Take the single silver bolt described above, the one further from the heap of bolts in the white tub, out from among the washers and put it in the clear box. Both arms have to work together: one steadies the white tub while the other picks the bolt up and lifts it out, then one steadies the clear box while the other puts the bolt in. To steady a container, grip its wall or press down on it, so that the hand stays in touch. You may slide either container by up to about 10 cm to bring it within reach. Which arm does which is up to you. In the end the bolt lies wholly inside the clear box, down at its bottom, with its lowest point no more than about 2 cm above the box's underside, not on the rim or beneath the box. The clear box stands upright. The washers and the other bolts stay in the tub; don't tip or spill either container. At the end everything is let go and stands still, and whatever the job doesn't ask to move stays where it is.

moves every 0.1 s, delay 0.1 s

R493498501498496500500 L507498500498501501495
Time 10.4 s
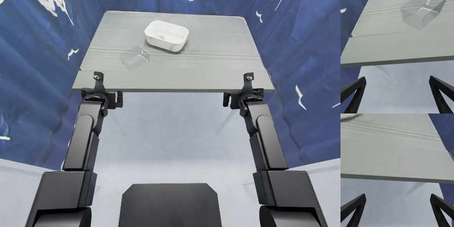C561 R573630349508553584599485500099e579607232 L434632348491555583599514502099e430607231

R489494504497493500500 L515497500497502502495
R481489506497489501491 L527492502496504503487
R479485508496486500491 L536486504496505503490
R478481512496484499489 L543484505496505502484
R477480513497484500495 L545485504495506502490
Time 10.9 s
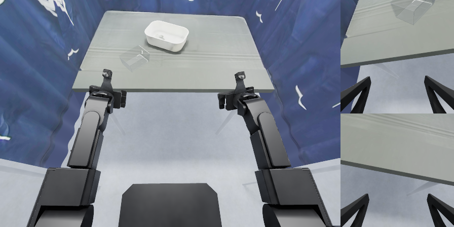C561 R562631348491563578597488520089e582606234 L441631348490562578598521496082e432607234

R477483511496485500491 L543486504495506502485
R477486509495485500494 L540485504496505503491
R476487510495485500491 L542486503495505502485
R479489511495485500495 L544487503495506502490
R479490510494485500491 L543485504495506502485
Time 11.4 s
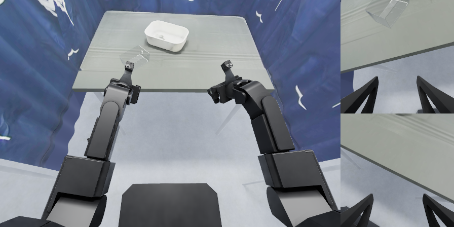C561 R547625350468569565587494549075e586602245 L458627349491571570595527485057e438607242

R480492510493486499494 L542486503495506502491
R479491510494486500490 L542486503495506502485
R478491510494486500494 L541489502494506502490
R489495508496492499500 L529492502497504501495
R491496508497493500495 L525495502497503501491e506496514
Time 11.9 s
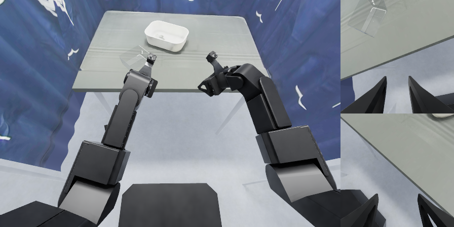C561 R535621351454575547572501570060e586598258 L473621350492577564591531474034e444606250

R488497505496492501494 L523498499496502502491e505495514
R487497507495493500500 L524495501497504502494
R490493509497495501500 L517496501497502500500
R490495507498495501500 L517498500497501500494
R493498505498496500500 L519499499497502499494
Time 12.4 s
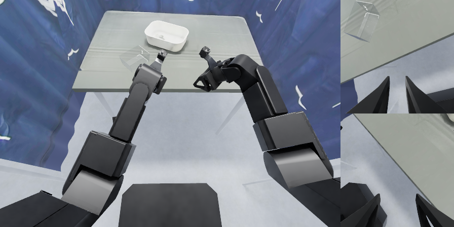C561 R528619353448578535561506579055e585594266 L481619351491580560589534468023e446603257

R493498505498497500500 L519498499498502499500
R493495506499497501500 L515498499498502500500e502496508
R494495506499497501500 L515499499e501496509
R495496505499497501500 L512498501
R494496505499497501500 L507500500498500500500
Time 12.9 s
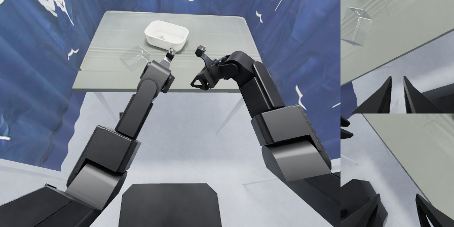C561 R526619353446579530556508582055e584592270 L487617351493581558587534464018e448602260

R496497505 L506501499
R498497505 L506500500
R500497504 L506501499
R500498504 L506501498
R500497504 L506501498
R500497504 L506501498
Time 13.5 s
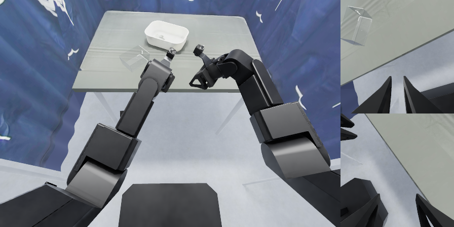C561 R524619353444579527554509584055e583591271 L487617351492582557587534464018e448602261

R500497504 L505500499
R500498502 L504501499
L502501499
hold
hold
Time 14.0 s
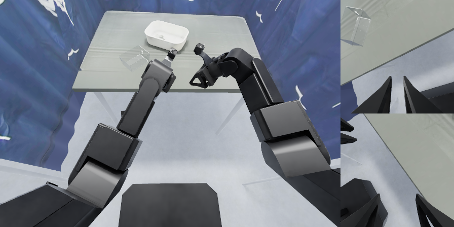C561 R524618354444578527554509584055e583591272 L489617351492582557587533464018e449602262

B505499502
B510498503
B514497503
B518495503
B520494504
B520494504
B520494504
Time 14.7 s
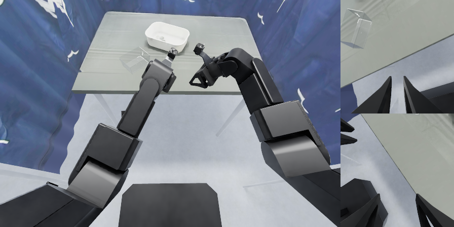C561 R527616357444578527554509584055e587589275 L492616354492582557587533464018e452600264

B520494504
B520494504
B520494504
B520494504
B520494504
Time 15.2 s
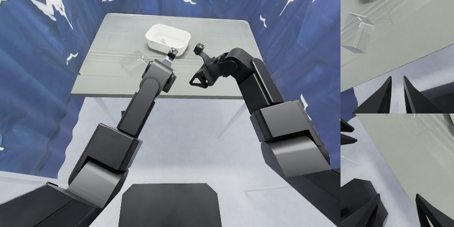C561 R524618355444578528555509583055e583591272 L489617352493582557587533463018e449601263

B520494504
B520494504
B520494504
B520494504
B521494504
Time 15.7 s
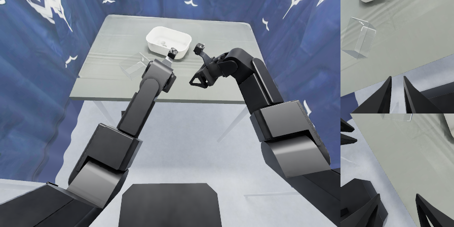C561 R525618357444578527554509584055e585591276 L490618354492582557587533464018e451602264

B521495503
B521495503
B520494504
B520494504
B520494504
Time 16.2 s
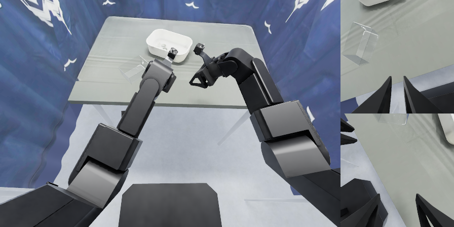C561 R526616356444578527553509584055e586588275 L490615353492582557587533464018e451599263

B520494504
B520494504
B520494504
B520494504
B520494504
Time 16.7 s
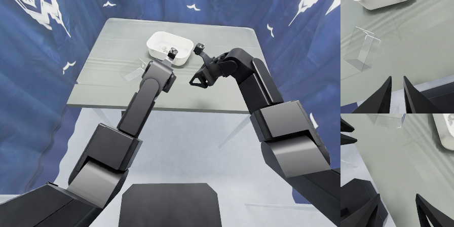C561 R528615355444578527554509584055e588588274 L493615352492582557587533464018e454599263

B520494504
B520494504
B520494504
B520494504
B520494504
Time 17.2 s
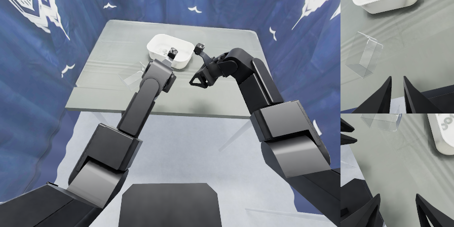C560 R525615356444578527554509584055e585588275 L490615353492582557587533464018e450599264

B520494504
B520494504
B520494503
B520494503
B520494504
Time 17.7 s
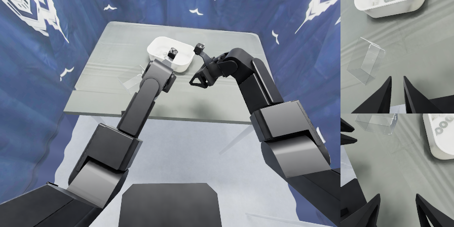C561 R531617353444578527554509583055e590589271 L495616350493582557587533463018e455600261

B520494504
B520494504
B520494504
B520494504
B520494504
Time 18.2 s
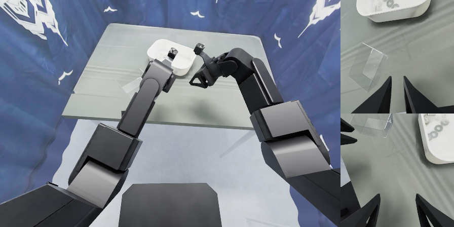C560 R524619358444578527554509584055e584592277 L489619355492582557587533464018e450603265

B520494504
B520495504
B520495504
B520494504
B520494504
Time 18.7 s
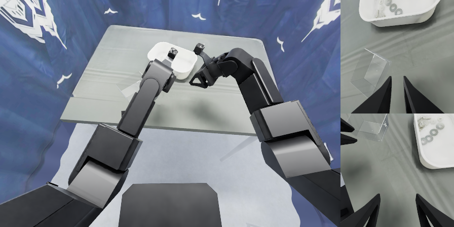C561 R525614358444578527554509584055e585587276 L490613355492582557587533464018e450598265

B520494504
B520494504
B520494503
B520494504
B520494504
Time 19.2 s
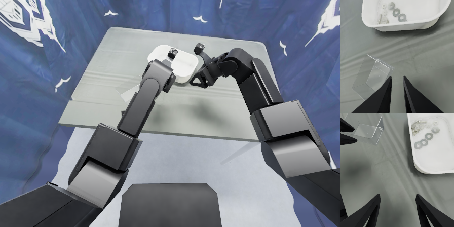C560 R526616357444578527553509584055e586589276 L490615354492582557587533464018e452600264

B520494504
B520494504
B520494504
B520494504
B520494504
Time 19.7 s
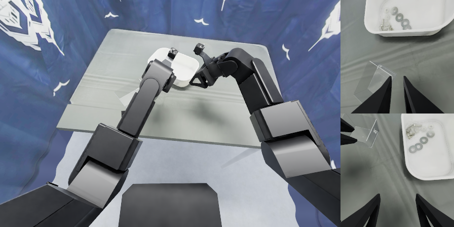C561 R524616358444578527553509584055e584589276 L489616355492582557587533464018e450600265

B520494504
B520494504
B520494503
B520494503
B520494504
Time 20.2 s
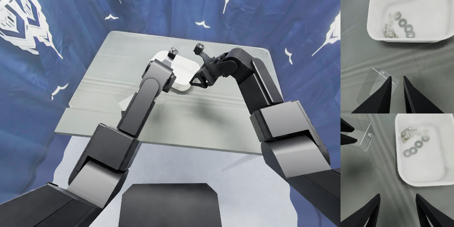C560 R525615360444578527554509584055e585587278 L490614357492582557587533464018e451598267

B520494504
B520494504
B520494504
B520494504
B520494504
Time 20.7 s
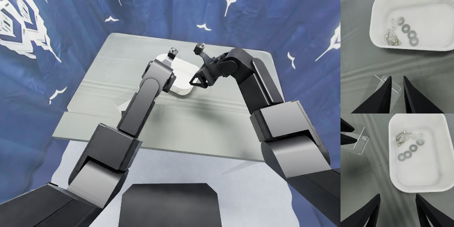C561 R532617355444578527554509584055e591590273 L497616352492582557587533464018e457601262

B520494504
B520494504
B520494504
B520494504
B520494504
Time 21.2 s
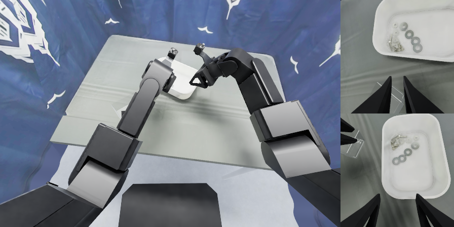C561 R522617357444578527554509584055e582590275 L487617354493582557587533463018e447601264

B520494504
B520494504
B520494504
B520494504
B520494503
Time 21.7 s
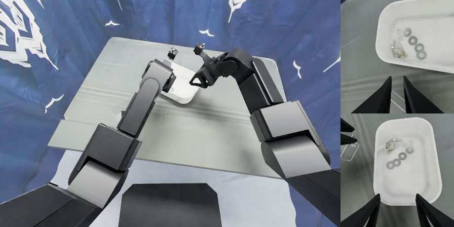C560 R530618357444578527554509584055e589590276 L494617354492582557587533464018e455601264

B520494503
B520494504
B520494504
B520494504
B520494504
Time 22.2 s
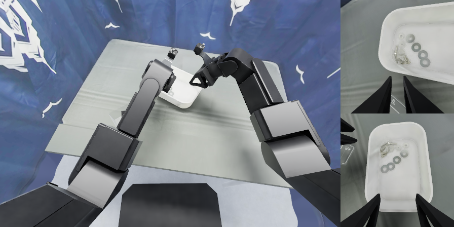C560 R525616359444578527553509584055e585589277 L490615355492582557587533464018e451600265

B520494504
B520494504
B520494504
B520494504
B520494504
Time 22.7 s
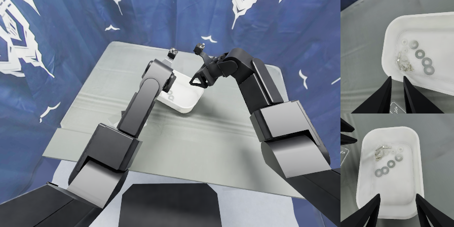C560 R530621360444578527554509583055e589593278 L495620357493582557587533463018e455604267

B520494504
B520494504
B520494504
B520494504
B520494504
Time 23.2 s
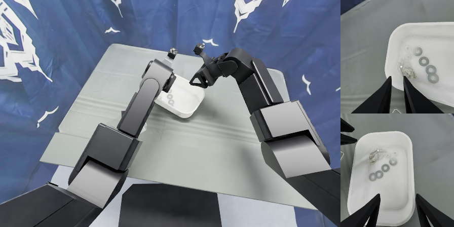C561 R526618357444578527554509584055e586591275 L490618353492582557587533464018e451602264

B520494503
B515495502
B510496501
B505497501
hold
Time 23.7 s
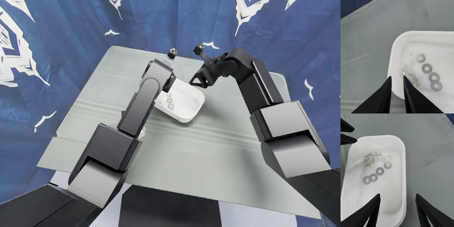C561 R526619356445578528555509583055e584591273 L491618353493582557586533462018e450602264

hold
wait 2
R499503502500501499500 L500505500497500501500
R498506504 L500511500495500501500
R497512506 L500520501491500502495
R495516507499500500500 L499524503488500502495
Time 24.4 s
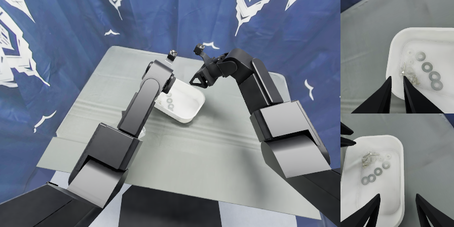C561 R526620357445578529556509582055e584591273 L490621353492584553586533461017e450602265

R496521505 L500526504487500502495
R497525503 L499526503487500502500
R498529500 L501524502488500502500e500490517
R498530499 L500521502490500502500e499490516
R498519499 L499511503495501503500
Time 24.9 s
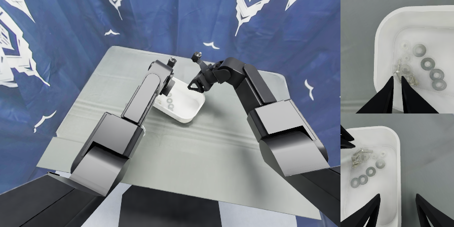C561 R526630359445578530557509582055e583591275 L490633353490593535585526455012e451599271

R498514499 L497513501495500502500
R497512501 L497516501493500502500
R497512500 L497516503493500502500
R497509499 L499513504495500501500
R497503501 L502509502e498494509
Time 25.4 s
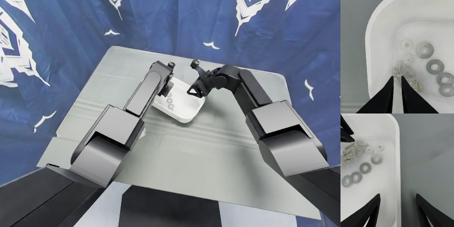C561 R526637358445578529557510582055e583591275 L488639354486595526585525453012e451596275

R496501501499500499476 L503507501e497495508
R496500501500500499476 L499506503
R496499501500499500487 L495508503
R497499501500499500493 L494509502
R497499502500500500492 L494508503
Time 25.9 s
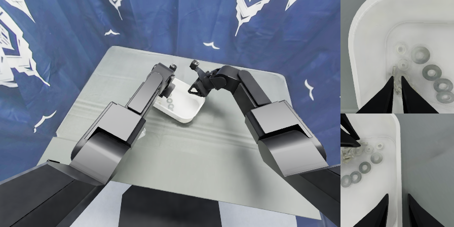C561 R526638358446579528557510582028e582591275 L490643355488596525584523451012e451595277

R497499501500500500489 L495505503
R497500500500499500494 L496503503e494495507
R500501500500500500494 L496502502e493495507
L492500503501500503500
R500501500500500500492 L489501503
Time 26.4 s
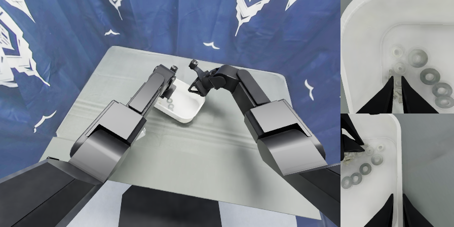C561 R525638358445579528556510582013e582590276 L491644355489596524584522451012e451594278

R500501500500500500493 L492501502
R500501500500500500493 L492501502
L493501502
L496500501
Le496497504
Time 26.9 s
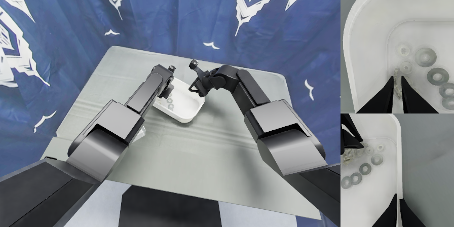C561 R525638358445579528556510582003e582590276 L489645355487596524584524452012e450593279

Le496497504
L498499502
hold
hold
hold
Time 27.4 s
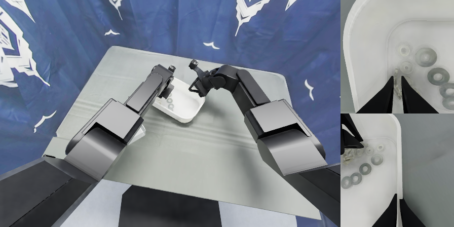C561 R525638358445579528556510582003e582590276 L489645356487596525584524452012e449593280

L499502501
L498504502
L497507502
L498509501
L498508500
L500507499
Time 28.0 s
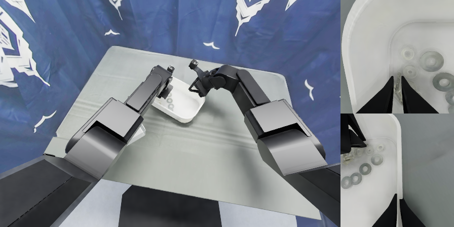C561 R525638358445579528556510582003e582590276 L488647357487596525584524452012e449592280

L502504500e498496505
L501505499e497496505
L499505498
L498505496
L498505496
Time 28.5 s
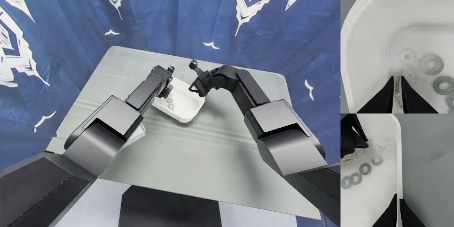C561 R525638358445579528556510582003e582590276 L488647358487596525585524452012e448591282

L498505496
L498504498499501500488
L498504498499500500488
L497503499
L497503498
L497503498
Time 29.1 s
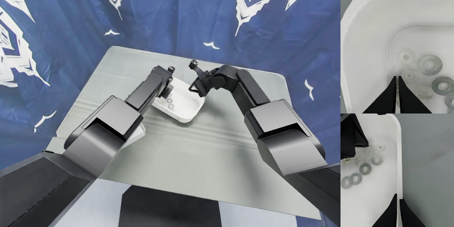C561 R525638358445579528556510582003e582590276 L489648358488596525584523452004e448591282

L498496497
L499490496
L503478495502501500497
L508468495505501498497e489502496
R502499501 L511460499512501496497e486505491
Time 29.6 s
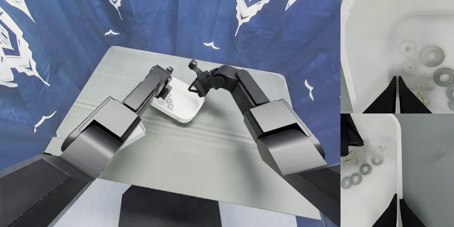C561 R524638358445579528556510582003e582590276 L486645355485596522585524453004e446592280

R502499501 L513457500518503495497
R502499501 L516459498519503494497
R502500501 L515461498519503494497
L512463501517502495497
L510467501514502496497
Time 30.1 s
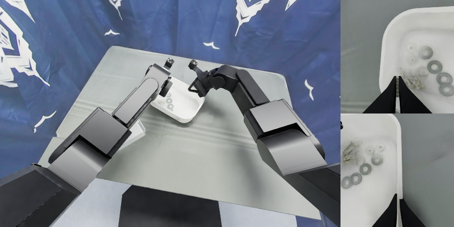C561 R524638358445579528556510582003e582590276 L487631354489588546586532459004e439595275

L511476500510502496497
L510482499507502497497
L509487499504501498497
L508489500503501498497
L508491500503501498497
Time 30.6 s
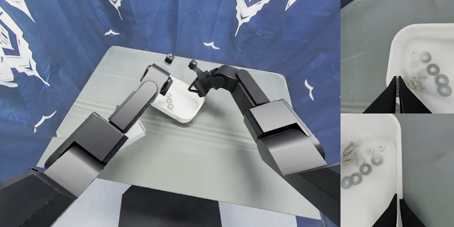C561 R524638358445579528556510582003e582590276 L488625355491583554586534462004e438596272

L508491500502501498497
L508491500502501498497
L508491500502502498497
L508493500
L505495500
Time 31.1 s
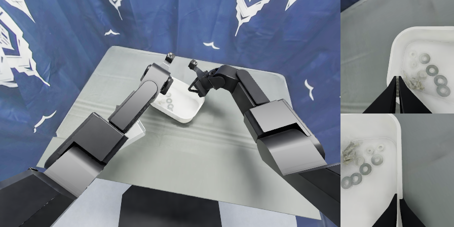C561 R524638358445579528556510582003e582590276 L488623355492583556586534462004e438596272

L504497500
L504498500
L503499500
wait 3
R500500500500500500520
R500499500500500500520
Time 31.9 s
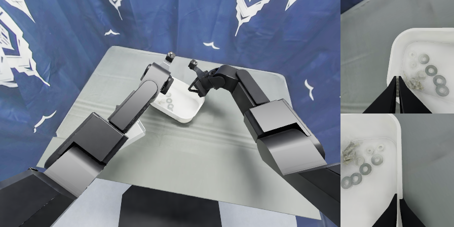C561 R524638358445579528556510582004e582590276 L489623355492582556586534462004e438596272

R499498500500500500538
R497494501502499501524
R498486501502499501513
R498478501
R497464503 L496500493499499498497
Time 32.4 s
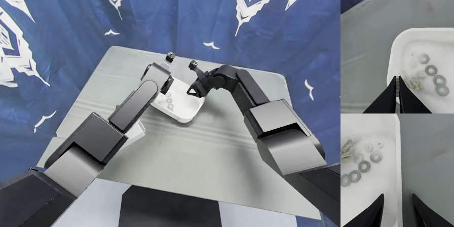C561 R525639358447580527557510582043e582590276 L489623355492582556586534462004e438596272

R498457503 L491500487498497496497
R498469503503500501500 L490502489498498497497
R488479494505498503500 L480503487498496496497
R478484483504497505500 L471502482497494495497
R476486480504496505500 L469504482497494496497
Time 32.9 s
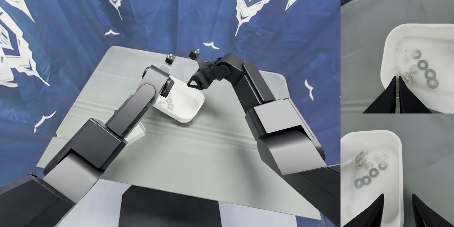C561 R523625357445579528556509583043e581591275 L489622349498584554589526462004e436598268

R471492478504496505500 L473504483498495497497
R468493478505495506500 L476500484498495496497
R464496473505494507500 L474501482497495495497
R475498481503496504500 L477503489498496498497
R475497481503496504500 L477501489499496498497
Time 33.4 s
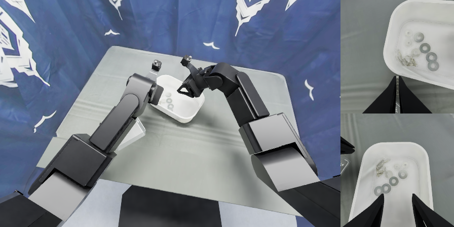C561 R512624348437572529551509586043e578597267 L481624340502587550593517466004e430601259

R471495479505495505500 L477500485498496496497
R464497472505494506500 L471503480497495496497
R473500477502496504500 L475503488498496499497
R475498479503496504500 L478501489498496498497
R473494479505495505500 L478500486498495496497e479496486
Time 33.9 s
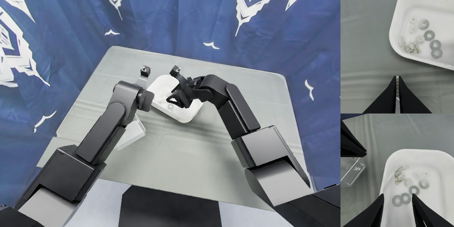C561 R501625339432567529545508589043e574602261 L476624333506588546595509469004e425602251

R465494473505494506500 L472502481497494496497e474495481
R473499477502496504500 L476502487498497500497
R475497478502496504500 L481501488499497499497
R473495479505496505500 L479500486498496497497
R465495472505494507500 L472502480497495496497
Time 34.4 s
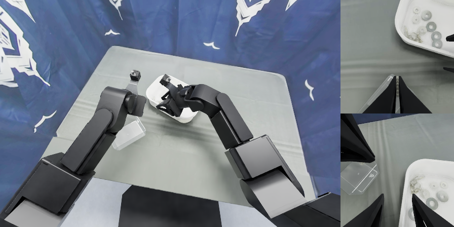C561 R491625331426561529540505591043e571604256 L471625326511589543596501474004e419601245

R473498476502495505500 L476501488499496499497e477492488
R476497480503496504496 L478500489499496499497e477490490
R475494481504496505500 L480500486498498498497
R470495475503495506500 L479499485498497497497
R474497477502496504500 L479502486498496498497
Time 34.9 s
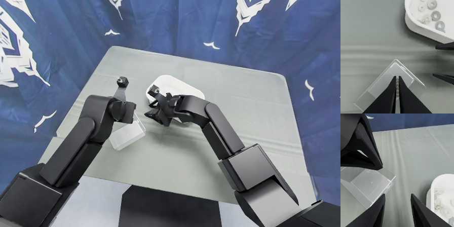C561 R480625323421555528535503594039e567606251 L465625319515590540597493478004e412600239

R480496482502497503500 L480500491499497499497
R483494487503498504500 L483499493499497499497e479488495
R484494487502498504500e500500498 L483499494e478487498
R487495487502498503500e501500500 L484500494500500502497
R489495488502497502500 L491499495
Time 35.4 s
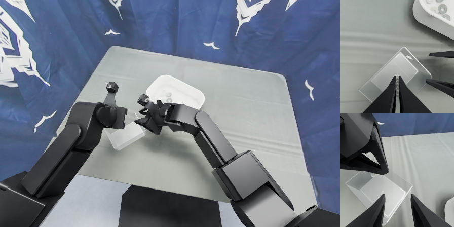C561 R471625315417550526531502595039e564608248 L459626314518591538598488483004e405596234

R495497493 L490501494499499500497
R495498492501498501500 L488501496e485490499
R492498490501498502500 L486500497500497501497e483488501
R492498491502498502500 L486500496
R494498492 L492499498
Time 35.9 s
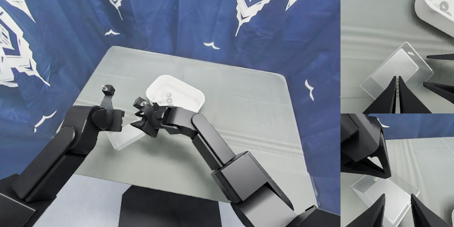C561 R468625313416548525529500596039e564608248 L457626312519591538598486485004e402594233

R496497494 L494499499
R497497496e503499502 L493500499
R497497496e503499502 L493500499
R498496496 L493500499
R501496499 L493500499
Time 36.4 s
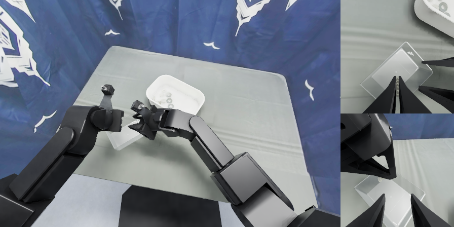C561 R467626311415547525528500596039e564608248 L457626312519590538598486484004e401594233

R501496500 L494500500
R500497500 L497501499
hold
hold
hold
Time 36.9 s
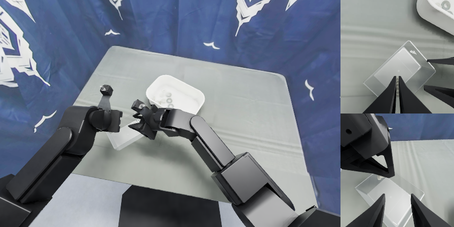C561 R467625311415547525528500596039e564608248 L456626311518591538598487484004e400593233

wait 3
R499503498 L500501500
R499506497500501500500 L500502500499500500497
R499515497 L500505498
R499525495 L499507498
R500533494497501498500 L499508497498500500497e493495504
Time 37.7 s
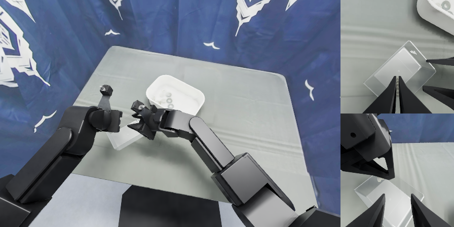C561 R466625311414544526528498596039e564608248 L456626311518590538598487485004e400593232

R502535495497501498500 L499510497e493494505
R502527496498500498500 L498510498498501502497
R503521497498500497500e504498504 L500507500
R502514499 L501507500
R502511498 L501508499498500500497
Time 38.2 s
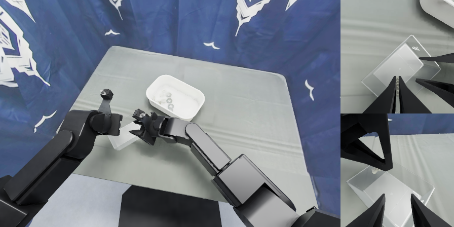C561 R466634310415545527530499596039e565608248 L455629310518591537598486485004e398591232

R502511498 L501514498496500501497e499498506
R502511498 L502519498496500501497e500499506
R502511498 L500522501496501501497
R502511498 L499521504497500501497
R503511498 L500515505
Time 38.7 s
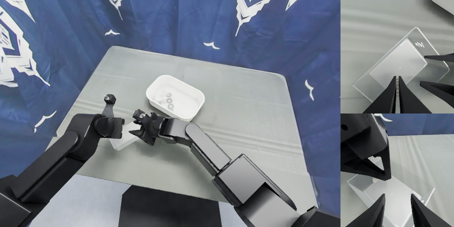C561 R465634310414544526529499596039e565608248 L455636308518593532598486486004e398591233

R503509499 L504513504498500500497
R503509499 L506512505498501500497
R503509499 L508512506
R503509499 L511510505
R503509499 L511509504498500498497
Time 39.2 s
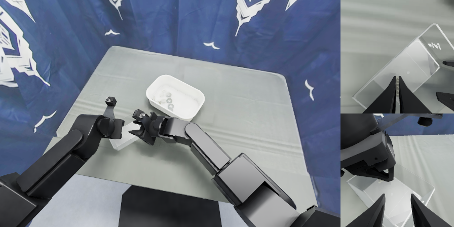C561 R465634310414545526529499596039e565608249 L453642310515594530598489486004e399591235

R503509499e504498503 L511508504
R503509499e504498504 L510508505
R504509499 L511507504
R504509499 L511506503498500499497
R504508499 L511505504
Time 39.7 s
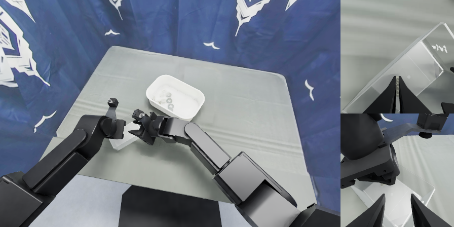C561 R465634310414545526529499596039e566607250 L453645310515595528598489487004e400592236

R504508499 L512503504
R504508499 L510502503
R504508499 L510501502
R504508499 L510501502
R504508499 L510501502
R504508499 L510501502
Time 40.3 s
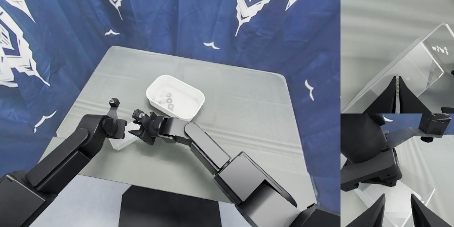C561 R465634310414545526529499596039e566607250 L454646311515595527598488487004e401593236

R504508499 L507500502
R504508499 L502500502
R504508499
R504508499
R504508499
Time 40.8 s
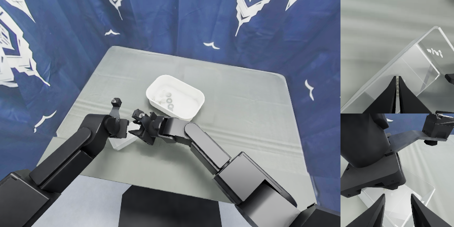C561 R465634310414545526529499596039e566607250 L456646311516595527598487487004e402594237

R504508499
R504508499
R504508499
R504508499
R504508499 L500500500500500500514
R504508499 L500500500500500500513
R504508499 L500500500500500500511
R504508499
R504508499
R504508499
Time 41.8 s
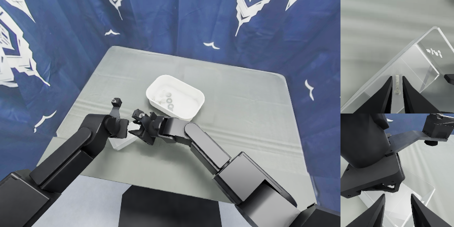C561 R465634310414545526529499596039e566607250 L456646311516595527598487487015e402594237

R504508499 L499494499501500499500
R504508499 L498488497502500499500
R504508499 L496479495503500499500
R504508499 L494472493504500500500
R504504499 L490466494506500500500
R504500499 L488464496506500501500
R504499499 L490473498505500501500
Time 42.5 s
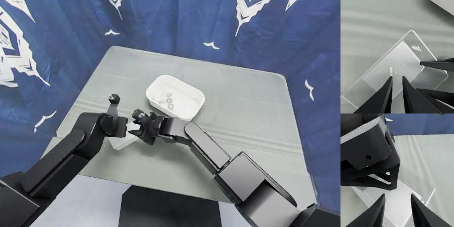C561 R465634310415545526529499596039e566607250 L458636310519593532598485486015e400592235

R504492500 L492478499504500501500
R503484500 L492479498503500501500
R502478501 L491481499504500501500
R499475502501501504500 L490487500503500501500
R497475503502501504500 L491492499e488490502
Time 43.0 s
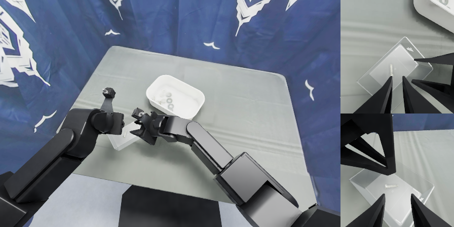C561 R467633309417550525528500596039e566607249 L458627309520591536597485484015e398591235

R498479503502501503500 L491494499e488489503
R497480502501501504500 L492496499
R498480502501501504500 L495496500
R498480502502501503500 L495497499
R497481502502501503500 L495497498
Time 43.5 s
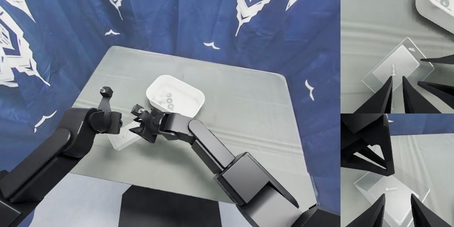C561 R467629310417549525529500596039e566607249 L456626309519591537598485485015e396589236

R497483502501501503500 L495497498
R497484502501501504500 L496498499e491492504
R496485502501501504500e501499502 L498500499e494493504
R496486502501501504500e501499502 L498499500
R497488500502499502500
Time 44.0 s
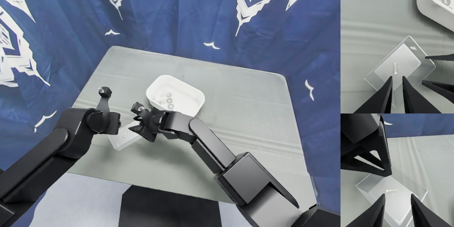C561 R467627310416549525529502596039e567607249 L455625309519591537598486484015e394587236

R498488501502500502500
R497488501502500503500
R498490501
R498494501
R499497501
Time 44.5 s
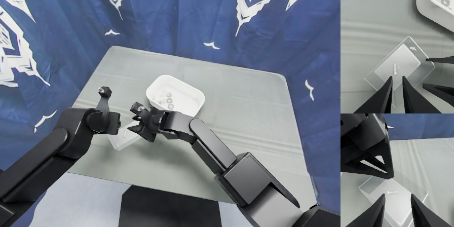C561 R466625309416547525529501596039e567607249 L455625309519591537598486484015e394587236

R499498501
hold
hold
hold
hold
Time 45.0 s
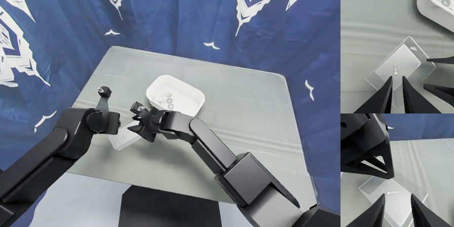C561 R466625309415547525529501596039e567607249 L455625309519591537598486484015e394587236

hold
hold
hold
hold
hold
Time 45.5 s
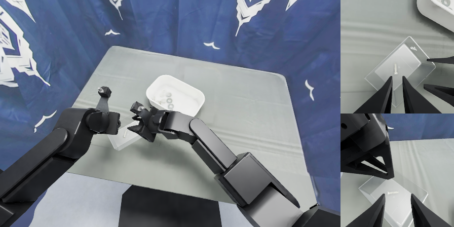C561 R466625309415547525529501596039e567607249 L455625309519591537598486484015e393587236

hold
hold
hold
hold
hold
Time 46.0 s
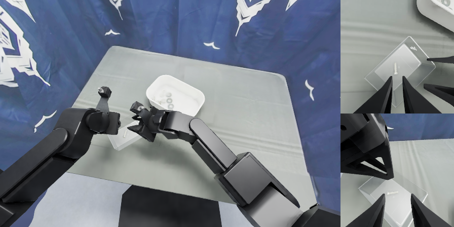C561 R466624309415547525529501596039e567607249 L455625309519591537598486484015e393587236

done
